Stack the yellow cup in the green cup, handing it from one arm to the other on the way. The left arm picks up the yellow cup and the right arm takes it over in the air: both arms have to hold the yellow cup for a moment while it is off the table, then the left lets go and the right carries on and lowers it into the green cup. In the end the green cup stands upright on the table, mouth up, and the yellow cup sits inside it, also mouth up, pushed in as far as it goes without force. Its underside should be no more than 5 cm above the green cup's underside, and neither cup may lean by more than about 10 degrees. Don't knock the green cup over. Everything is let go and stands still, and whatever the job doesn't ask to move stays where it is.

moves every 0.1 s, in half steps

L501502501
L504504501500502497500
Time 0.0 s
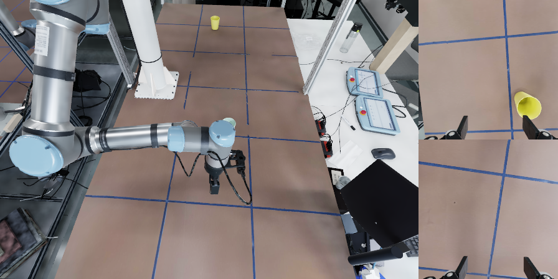C555 R504702337492599493507494400088 L531694747496600507485506401088

L510510501
L518516500500506494500
L526524502500508492500
L531532501499512489500
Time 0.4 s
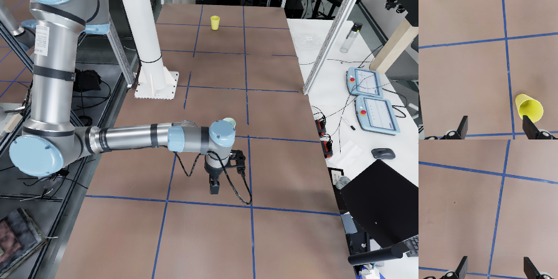C555 R504702337492599493507494400088 L533696747499600507483507402088

L537538501499514486500
L541544499499518483500
L542548498496520480500
L545552495496522478500
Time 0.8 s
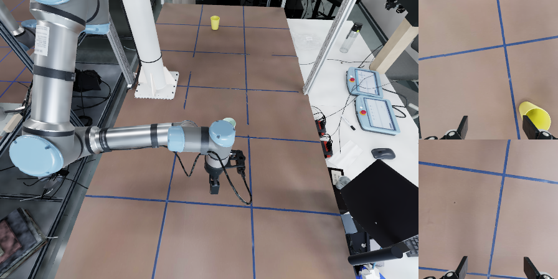C555 R504702337492599493507494400088 L538701747506600506476507403088

L542556492495524476500
L540558488493524475500
L536558484493526475500
L529558480490528475500
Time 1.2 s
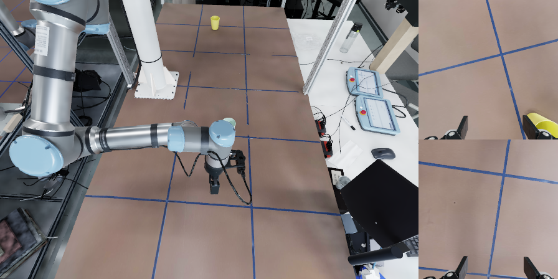C555 R504702337492599493507494400088 L543707746517599503467508406088

L521556476489528474500
L513556471487530472500
L503552467484530472500
L492550464484532472500
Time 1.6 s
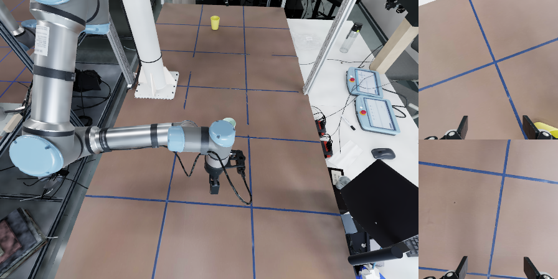C555 R504702337492599493507494400088 L545714743528596495457508410088

L481546464482532473500
L470540462480532474500
L458536462479532476500
L447530460479532476500
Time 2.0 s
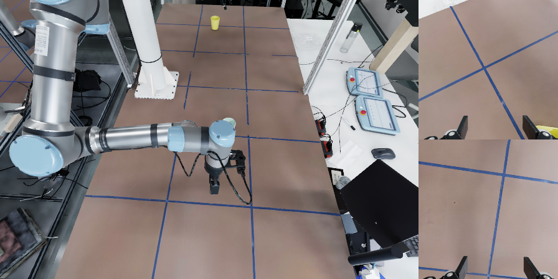C555 R504702337492599493507494400088 L543719738537591483446506416088

L436524461478532477500
L427518461478532477500
L420514466476532479500
L415508469476530481500
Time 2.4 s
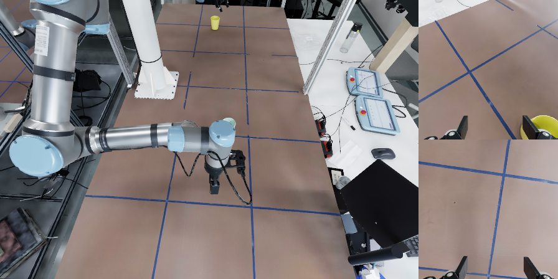C555 R504702337492599493507494400088 L535722734542585470436505423088

L411504471476530481500
L408500473477528484500
L408496476478526486500
L410494480480524487500
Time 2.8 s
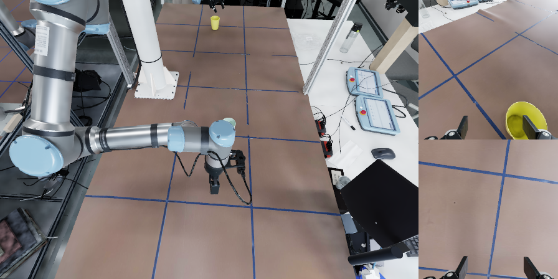C555 R504702337492599493507494400088 L524722730544579457427503431088

L413492483482522490500
L419490489484520491500
L427490491485518492500
L437490492487516494500
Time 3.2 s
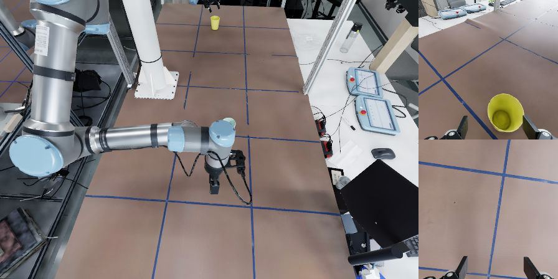C555 R504702337492599493507494400088 L515721729543574448422501438088

L449492494490512496500
L463494496493508496500
L474496498496506499500
L484498499
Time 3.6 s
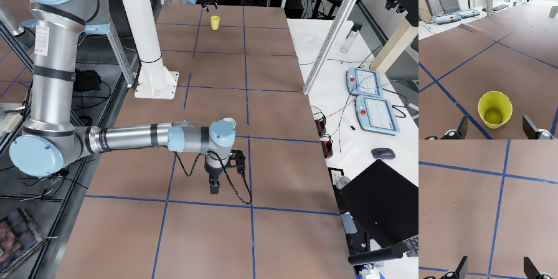C555 R504702337492599493507494400088 L510720728542571443419500441088

L492498500
L494500500
hold
hold
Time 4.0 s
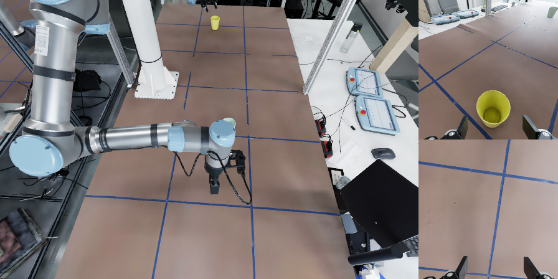C555 R504702337492599493507494400088 L509720728541571443419500441088

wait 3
L504510496
L507522493
L508532488
L511540485
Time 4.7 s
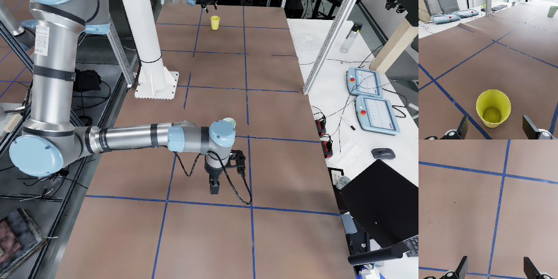C555 R504702337492599493507494400088 L509722728541571443419500441088

L510544482
L510546482
L510546482
L512544481
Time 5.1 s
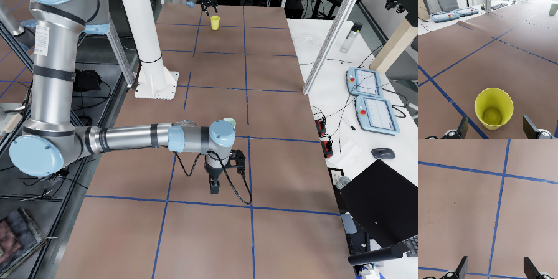C555 R504702337492599493507494400088 L510727726541571443419500441088

L513542480
L516542477
L517542475
L517542475
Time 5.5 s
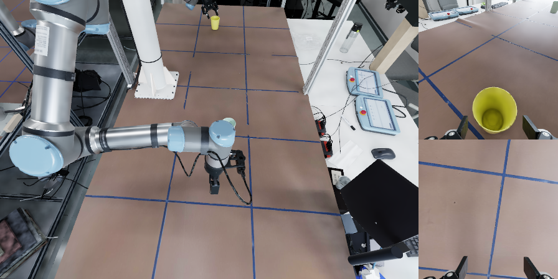C555 R504702337492599493507494400088 L512732723541571443419500441088

L517542475
L517540475
L514534478
L515532481
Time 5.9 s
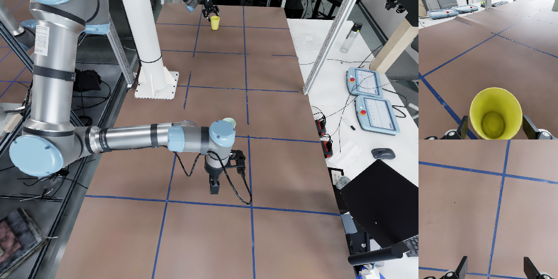C555 R504702337492599493507494400088 L514737721541571443419500441088

L515530481
L512524484
L511520485
L507514490499500499460
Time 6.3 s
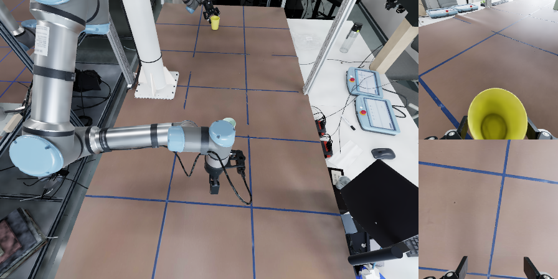C555 R504702337492599493507494400088 L515740719541571443419500441088

L504508493499500499460
L503504494499500499460
L501502496
L501502496500500500460
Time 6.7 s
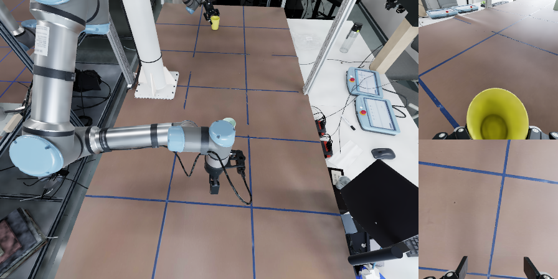C555 R504702337492599493507494400088 L516740719542570443419500441072

L503502497500500500460
L503502497500500500460
L501502499500500500460
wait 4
L500490500
L500480500
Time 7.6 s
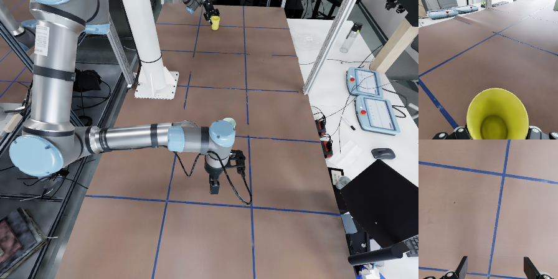C555 R504702337492599493507494400088 L516740718542570442419500441072

L500468500
L499460501
L497454506
L499452504
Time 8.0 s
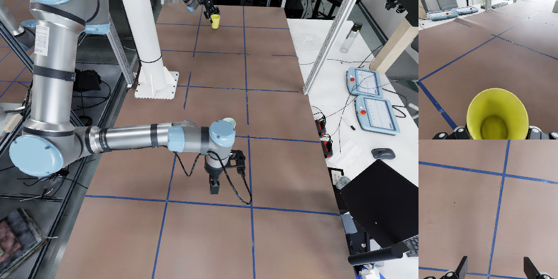C555 R504702337492599493507494400088 L516736718542570442419500441072

L499460504
L497460503
L496458504
L496454504
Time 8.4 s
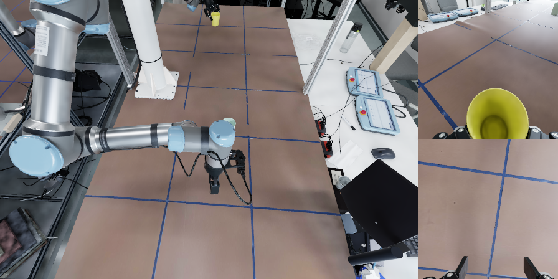C555 R504702337492599493507494400088 L516731718542570442419500441072

L496452504
L497460506
L497472506
L499482504
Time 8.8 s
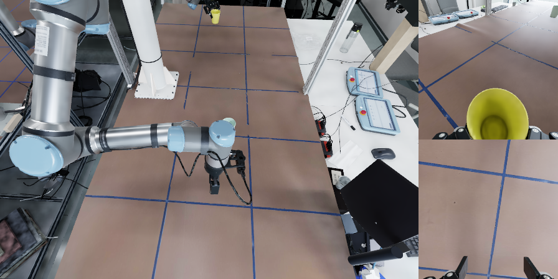C555 R504702337492599493507494400088 L516727718542570442419500441072

L497490503
L497494503
L497498503
L496498504
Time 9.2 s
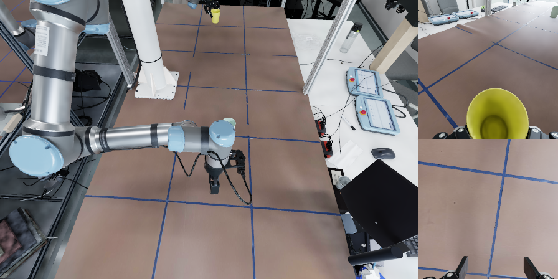C555 R504702337492599493507494400088 L516726718542570442419500441072

L497500503
L497500503
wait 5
L507500493
L523504475
L548508444
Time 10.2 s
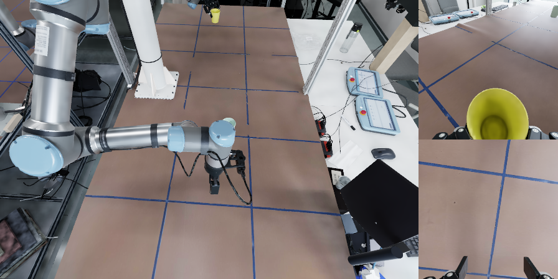C555 R504702337492599493507494400088 L516726718542571443419500441072

L580512403500502500490
L607516357500504500490
L628518311500506500490
L641516266500508500490
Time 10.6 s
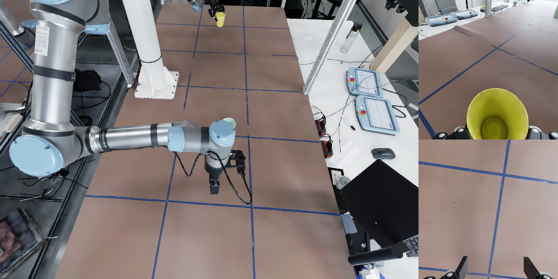C555 R504702337492599493507494400088 L528728703541571442418500442072

L611512306500506500490
L610508274500506500490
L604502238500506500490
L580500284
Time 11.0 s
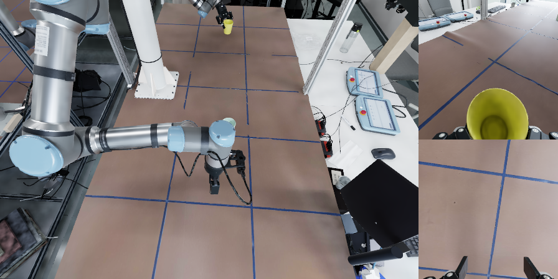C555 R504702337492599493507494400088 L542729676539571441417500444072

L576492240501506499490
L552492305
L549484255501506499490
L538470211500508500490
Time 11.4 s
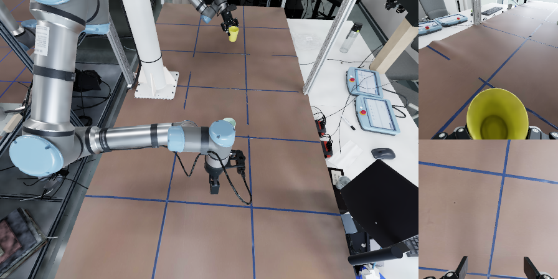C555 R504702337492599493507494400088 L550728649539571441416501446072

L526474257500508500490
L510458218500508500490
L501466290
L486450253500506500490
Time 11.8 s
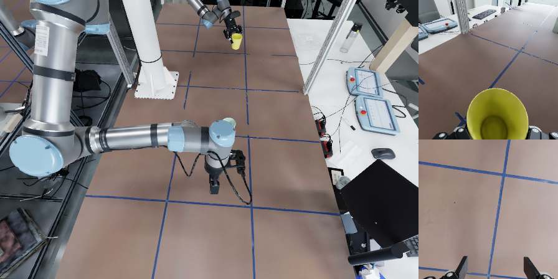C555 R504702337492599493507494400088 L552724618537571440414501449072

L466432224500508500490
L467442274500506500490
L448424251500506500490
L431410246500506500490
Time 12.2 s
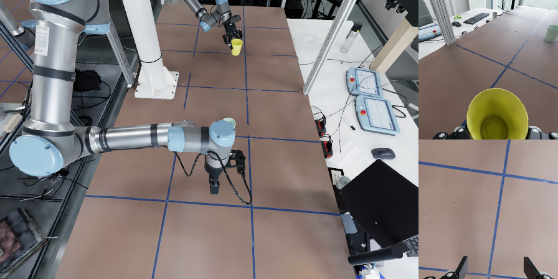C555 R504702337492599493507494400088 L549717589535571439413501451072

L439424299
L423410290497506500490
L411400298497506500490
L399388298497508500490
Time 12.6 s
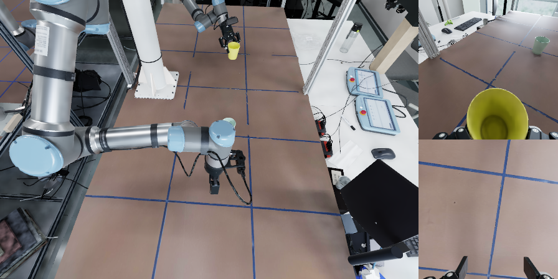C555 R504702337492599493507494400088 L540707563534571438412501453072

L393382309499508501490
L395384333500506500490
L404396362
L418412394500504500490
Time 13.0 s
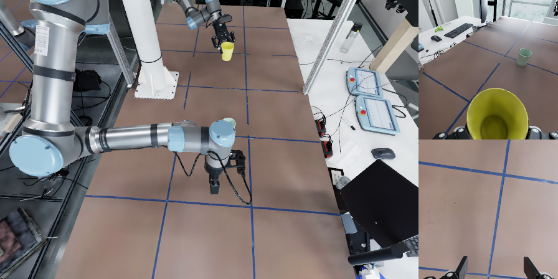C555 R504702337492599493507494400088 L528693542532571437411500455072

L438434425
L459456452
L476474473
L487486485
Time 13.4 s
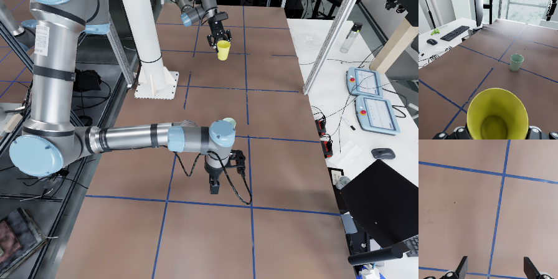C555 R504702337492599493507494400088 L522688535531571437410500456072

L494492492
L497494494
L497496494
L497496497
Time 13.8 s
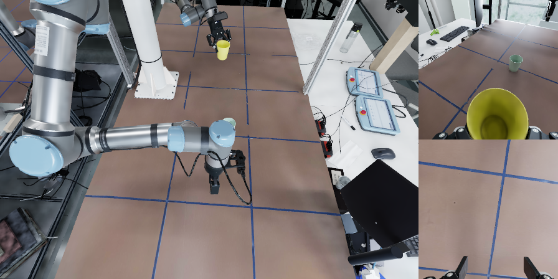C555 R504702337492599493507494400088 L522687535531571437410500456072

hold
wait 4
R510500509
R536496535500496500500
R578494578499492499500
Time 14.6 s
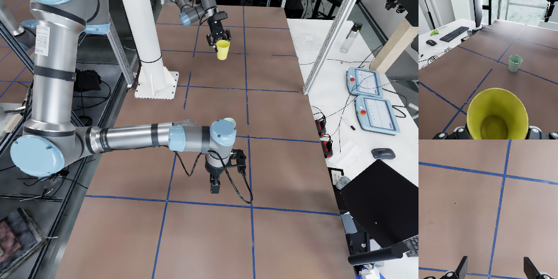C555 R506702338492599493507494400088 L521686535531571437410500456072

R623490635499488499500
R660486701500482497500
R635488676500486497500
R649484732501482499500
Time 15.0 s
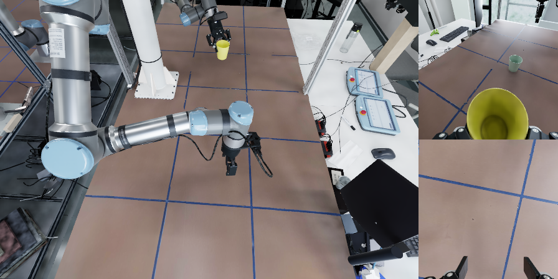C555 R522700357493599493513494401088 L521687535531571437410500456072

R608488679501486499500
R622484747504482498500
R589486694501486499500
R600480774504482498500
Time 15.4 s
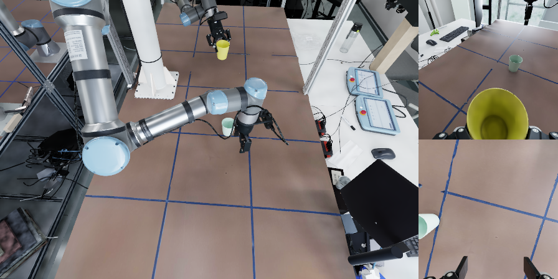C555 R536699382494600493520494402088 L521687535531571437410500456072

R573482717504486498500
R573472801507482498500
R550478737507486498500
R541464815510484498500
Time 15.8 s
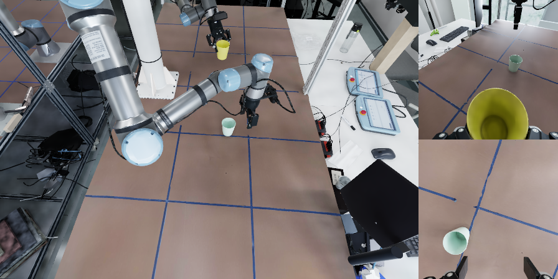C555 R545696413496600495526497404088 L521687535531571437410500456072

R525472747507488498500
R508456820511484499500
R500464748508488500500
R477446811513484501500
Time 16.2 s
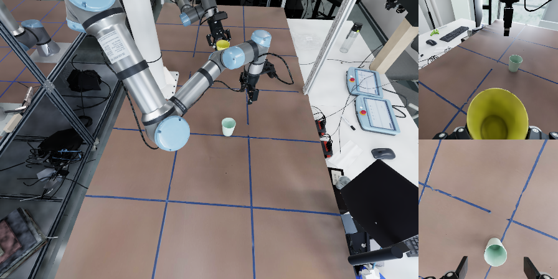C555 R547692447496600499532500405088 L521687535531571437410500456072

R475456739510488501500
R451436790513486501500
R457450720510490501500
R435432760513488501500
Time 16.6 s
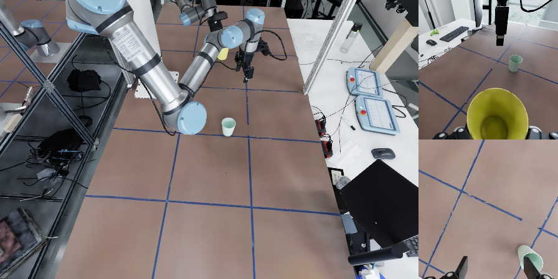C555 R543685479496600504537505407088 L521687535531571437410500456072

R446446694510492501500
R426432722513490501500
R415424722514490502500
R412422714513490504500
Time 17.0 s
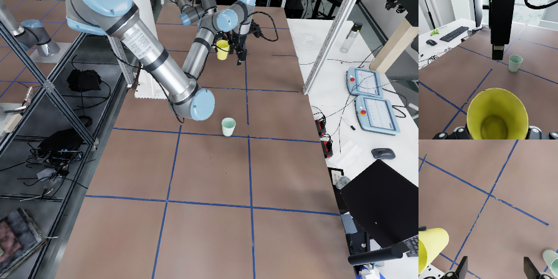C555 R535678505495600508541510409088 L522687535531571437410500456072

R424432674511492502500
R445452617507494501500
R467470570
R481484536
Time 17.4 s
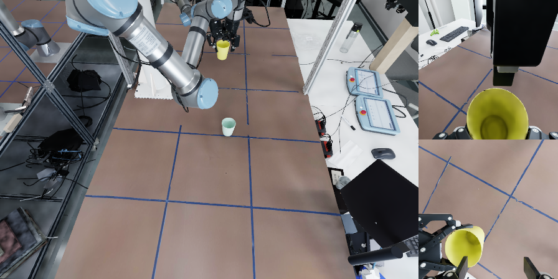C555 R527671522494599512543513411088 L522687535531571437410500456072

R491492519
R495496509
R497498506
hold
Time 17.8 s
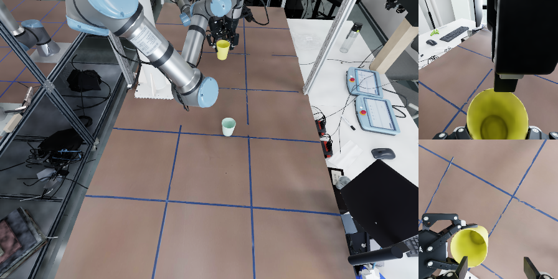C555 R526671524494599512544514411088 L522687535531571437410500456072

hold
hold
hold
hold
R499506504501502501460
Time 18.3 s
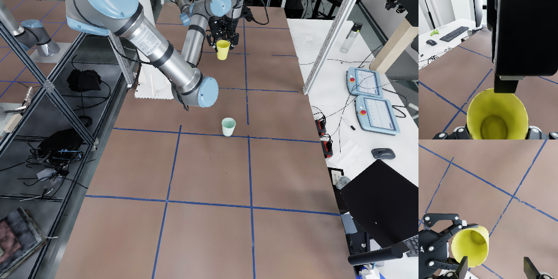C555 R526670524494599512544514411088 L522687535531571437410500456072

R498512511503502503460
R497516516504502504460
R495520520504500504490
R497522519504500504460
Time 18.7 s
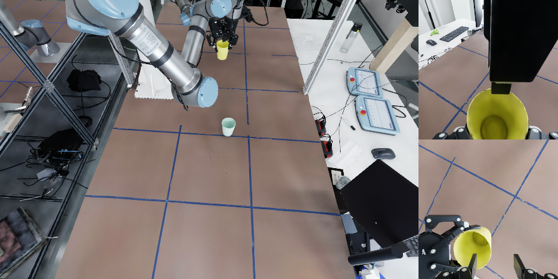C555 R526672526493599514543515411055 L521687535531571437410500456072

R495520517504500504464
R497518516503500503477
R496516513503500503478
R496516510501500501487
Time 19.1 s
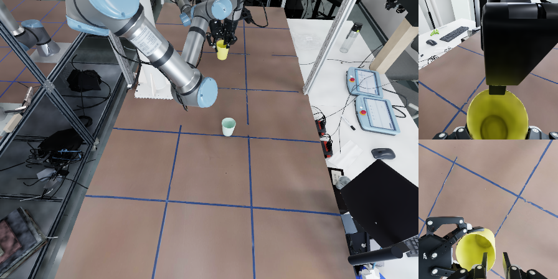C555 R526673528492599515543517411027 L522687535531571437410500456072

R497516506
R497518503
R499518501
R499516501
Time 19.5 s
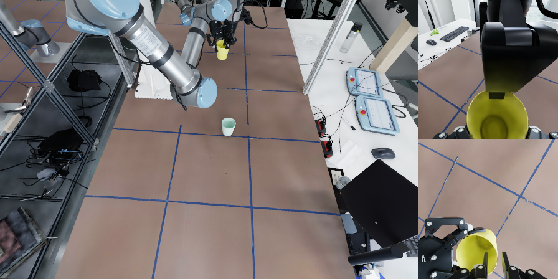C555 R525675529492598516543518411026 L522687535531571437410500456072

R500516500
R500514500
R499514499
R499512499
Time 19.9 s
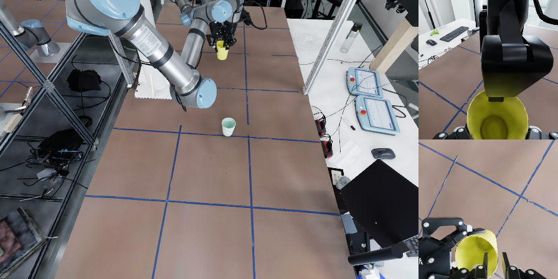C555 R525676529492598516543518411026 L522687535531571437410500456072

R499512499
R499512499
R500512500
R500512500
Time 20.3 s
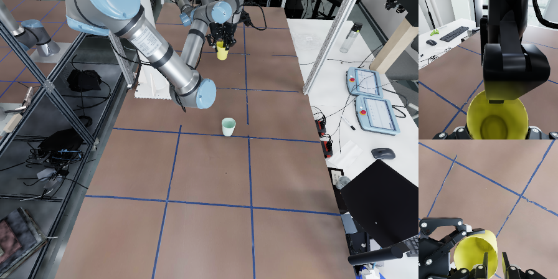C555 R525677529492598516543518411026 L522687535531571437410500456072

R500512500
R500512500
R499512499
R499510499
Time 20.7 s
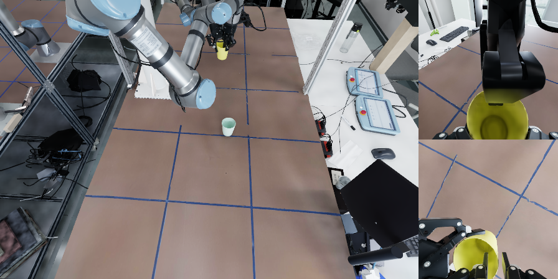C555 R525679529492598516543518411026 L522687535531571437410500456072

R500508497500500500474
R500506497500500500474
R500504497500500500474
R500504497
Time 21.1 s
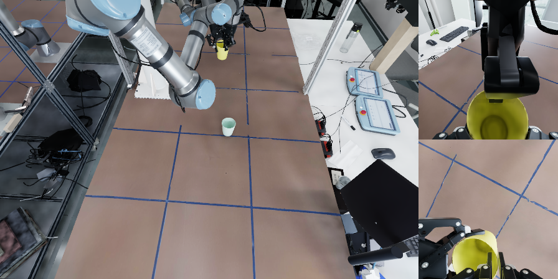C555 R525679529492598515543517411009 L521687535531571437410500456072

R501502499499500501486
hold
hold
hold
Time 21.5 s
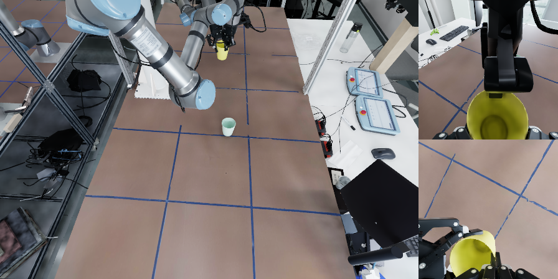C555 R525680529492599515543517411004 L521687535531571437410500456072

R497498503
R497498503
R497498503
R497498503
R497498503
R497498503
R497498503
R497498503
R497498503
R497498503
R497498503
R497498503
R497498503
R497498503
R497498503
R497498503
R497498503
R497498503 L501498499499500499516
R497498503 L501498499499500499516
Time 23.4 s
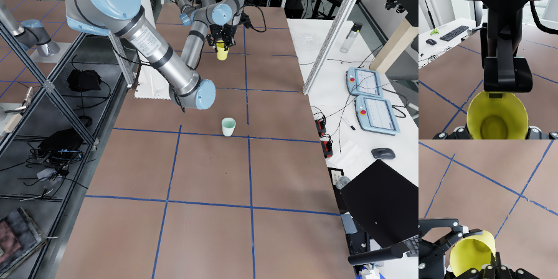C555 R525680529492599515543517411004 L521687535531571437410500456072

R497498503 L500498497499500499516
R497498503 L501498499499500499516
R497498503 L500498497499500499516
hold
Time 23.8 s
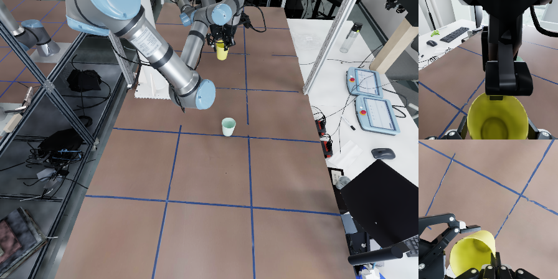C555 R525680529491598515543517411003 L522686535531571436410500456088

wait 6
L498492509
L494484516
L490474523
L487468529
L487464532
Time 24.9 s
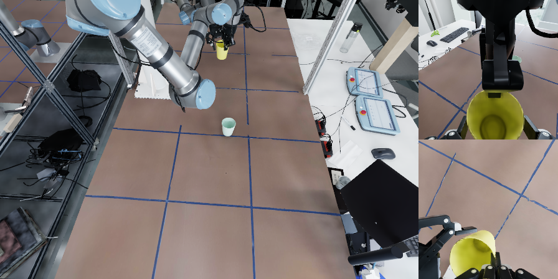C555 R525680529491598515543517411003 L520684537531571436410500456088

L488462535
L488462535
L486464533
L490472526
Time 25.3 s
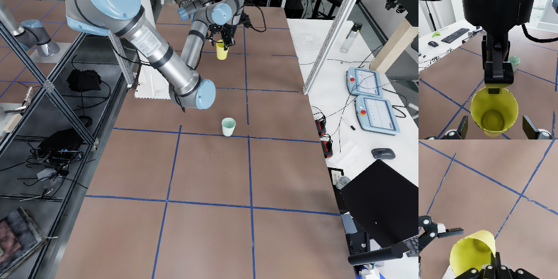C555 R525680529491598515543517411003 L518680540531571436410500456088

L494480519
L498488511
L500492506
L502496504
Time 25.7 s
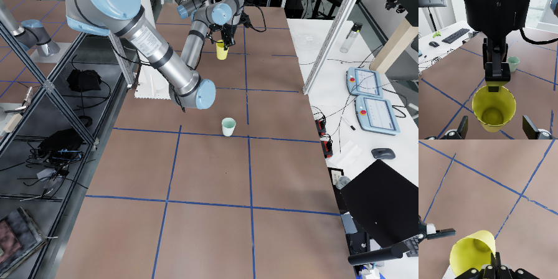C555 R525679529491598515543517411003 L518678542531571436410500456088

hold
hold
hold
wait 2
R506508484
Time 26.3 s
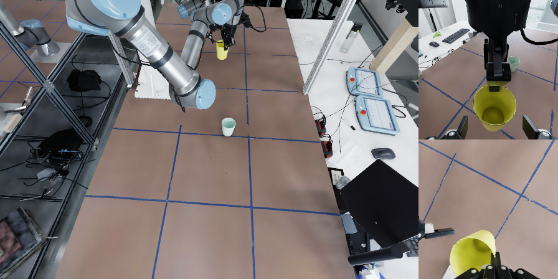C555 R525680529491598515543517411003 L518678542531571437410500456088

R523528442
R543554375499500499496
R561580299497500497496
R569600220496498496496
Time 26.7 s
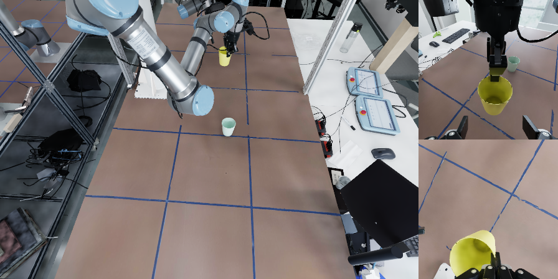C555 R530685516492599514543516411003 L518678542531571437410500456088

R553582262
R545584217
R528558290
R517560243497500497496
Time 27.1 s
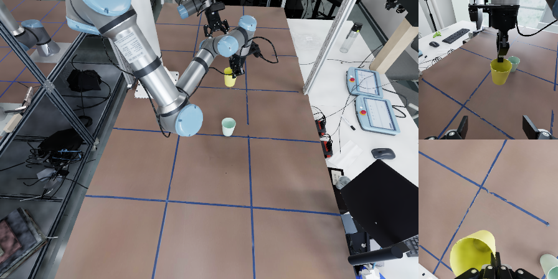C555 R536696485493599513543514411003 L518678542531571436410500456088

R502556205
R496544257
R480538236
R466530245500500497496
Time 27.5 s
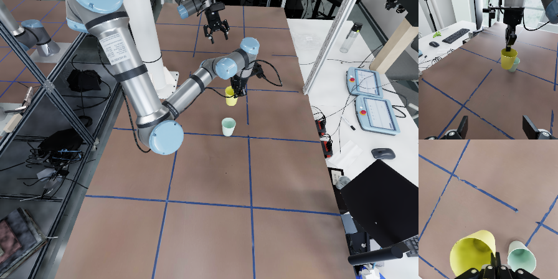C555 R536702453494599512543513411003 L518678542531571436410500456088

R467520303
R463516321
R468510366
R476506408
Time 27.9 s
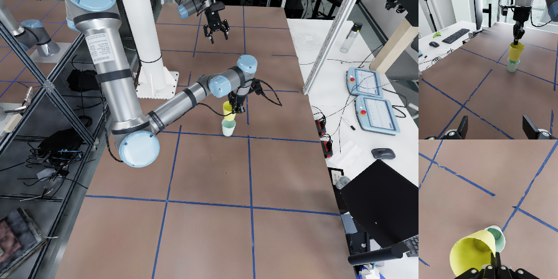C555 R532704430495599512543513411003 L518678542531570436410500456088

R483502444
R490500472
R495498488
R498498496
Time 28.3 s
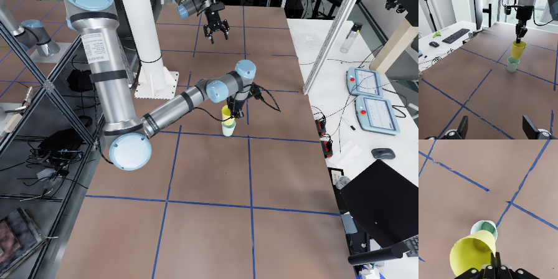C555 R531704425495599512543513411003 L518678542531571436410500456088

hold
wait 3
R503510508
R508518515
R512526522503500500496
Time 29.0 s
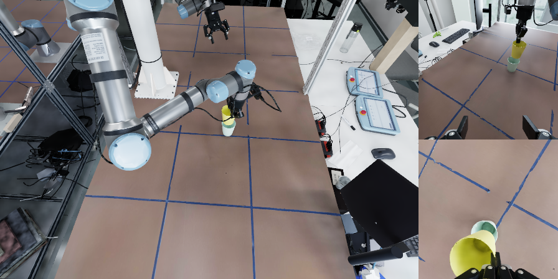C555 R531705425495599512544513411003 L518678542531571436410500456088

R511538518
R509544514
R505548510
R503550506
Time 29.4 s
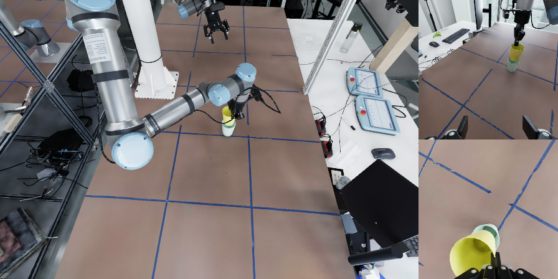C555 R532709427495599513544514411003 L518678542531571436410500456088

R500550503
R500550500
R499548499
R499538499
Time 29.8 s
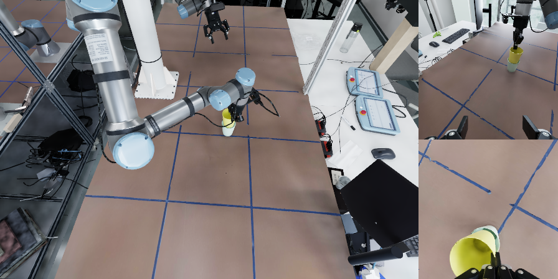C555 R532715428495599513544514411003 L518678542531571436410500456088

R499536499
R499534499
R499532499
R499532499
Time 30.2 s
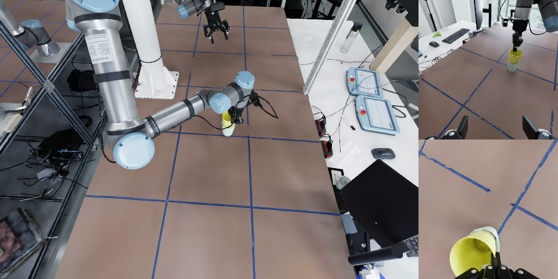C555 R532718428495599513544514411003 L518678542531571436410500456088

R501530499
R501528499
R501526499
R500524500
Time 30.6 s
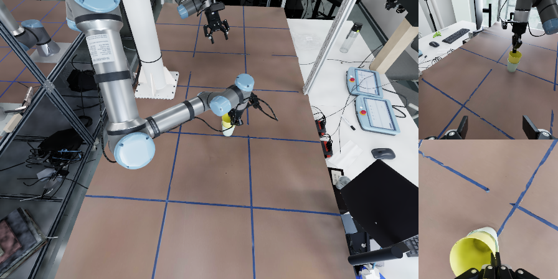C555 R532721428495599513544514411003 L518678542531571436410500456088

R500522500
R500520500
R500518500
R500516500
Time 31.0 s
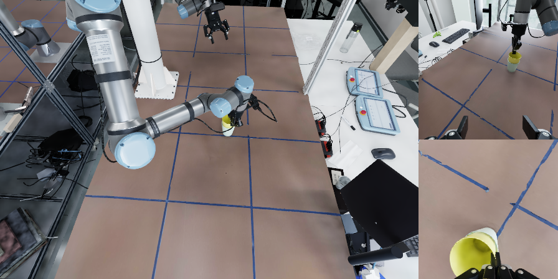C555 R532723428495599513544514411003 L518678542531571436410500456088

R500514500
R500514500
R500512500
R500512500
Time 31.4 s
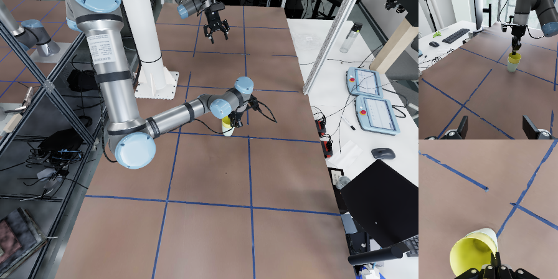C555 R532725427495599513544514411003 L518678542531571436410500456088

R500512500
R500512500
R500512500
R499512501
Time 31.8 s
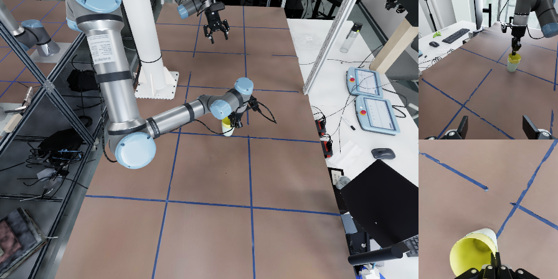C555 R532726427495599513544514411003 L518678542531571436410500456088

R499512501
R500512500
R500512500
R500510500
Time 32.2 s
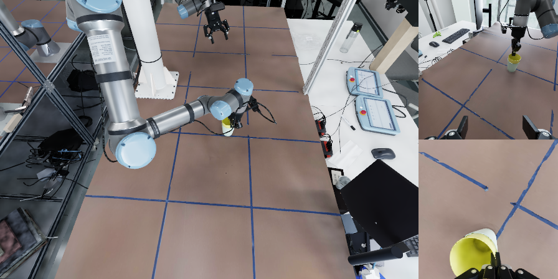C555 R532726428495599513544514411003 L518678542531571436410500456088

R500508500
R500506500
R500504500
hold
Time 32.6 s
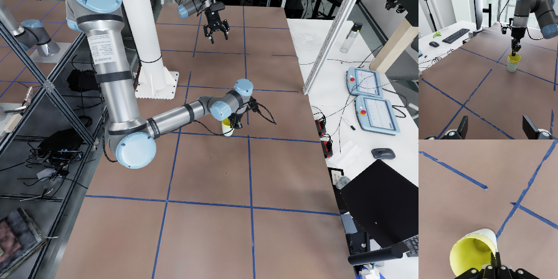C555 R532727427495599513544514411003 L518678542531571436410500456088

hold
hold
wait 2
R500500500500500500516
R500500500500500500516
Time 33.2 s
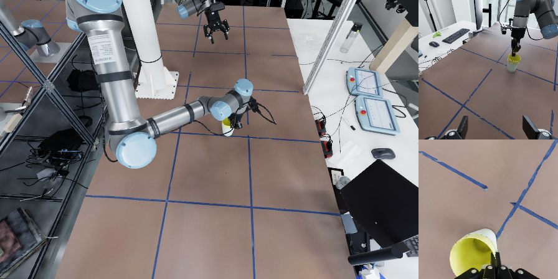C555 R532727427495599513544514411003 L518678542531571436410500456088

R500500500500500500516
R500500500500500500516
R500500500500500500507
hold
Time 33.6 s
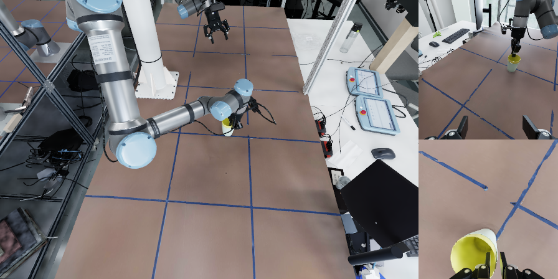C555 R532727428495599513544514411019 L518678542531571436410500456088

hold
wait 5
R499488499500500500540
R500476497500500500540
R501464496500500500540
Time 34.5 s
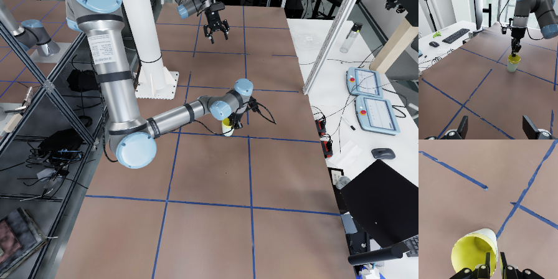C555 R532727428495599513544514411025 L518678542531571436410500456088

R503456494500500500540
R502452491500500500540
R502450491500500500540
R502448491500500500529
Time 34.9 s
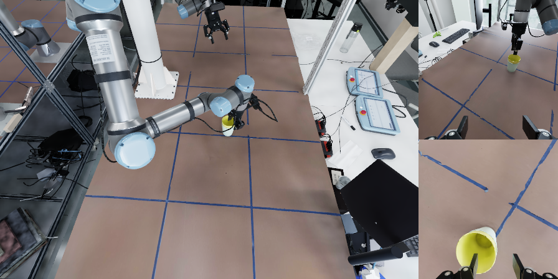C555 R533721427495599513544514411064 L518678542531571436410500456088

R501450493500500500529
R501460496500500500520
R501472496500500500506
R501482499
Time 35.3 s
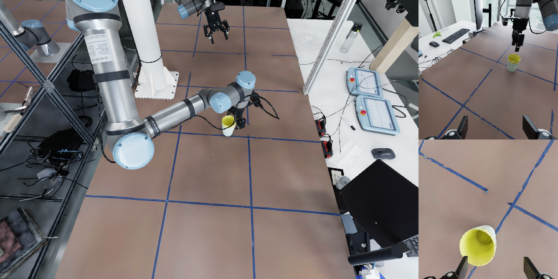C555 R533717426495599513544514411088 L518678542531571436410500456088

R501490499
R500494500
R501496501
hold
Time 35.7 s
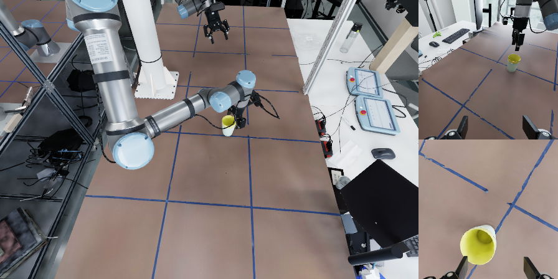C555 R533716426495599513544514411088 L518678542531571436410500456088

hold
hold
hold
hold
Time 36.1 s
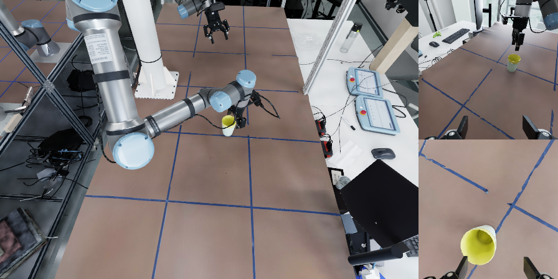C555 R533716426495599513544514411088 L518678542531571436410500456088

hold
hold
hold
hold
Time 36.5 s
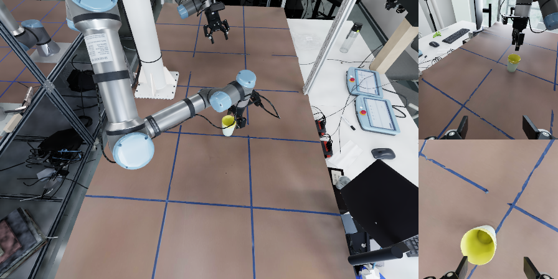C555 R533716426495599513544514411088 L518678542531571436410500456088

hold
hold
hold
hold
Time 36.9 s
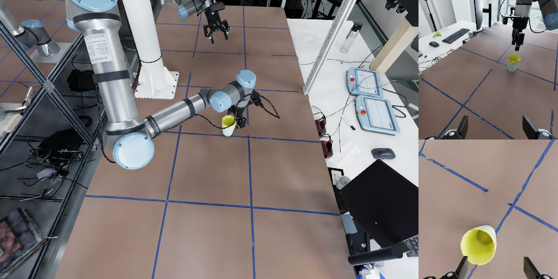C555 R533716426495599513544514411088 L518678542531571436410500456088

done
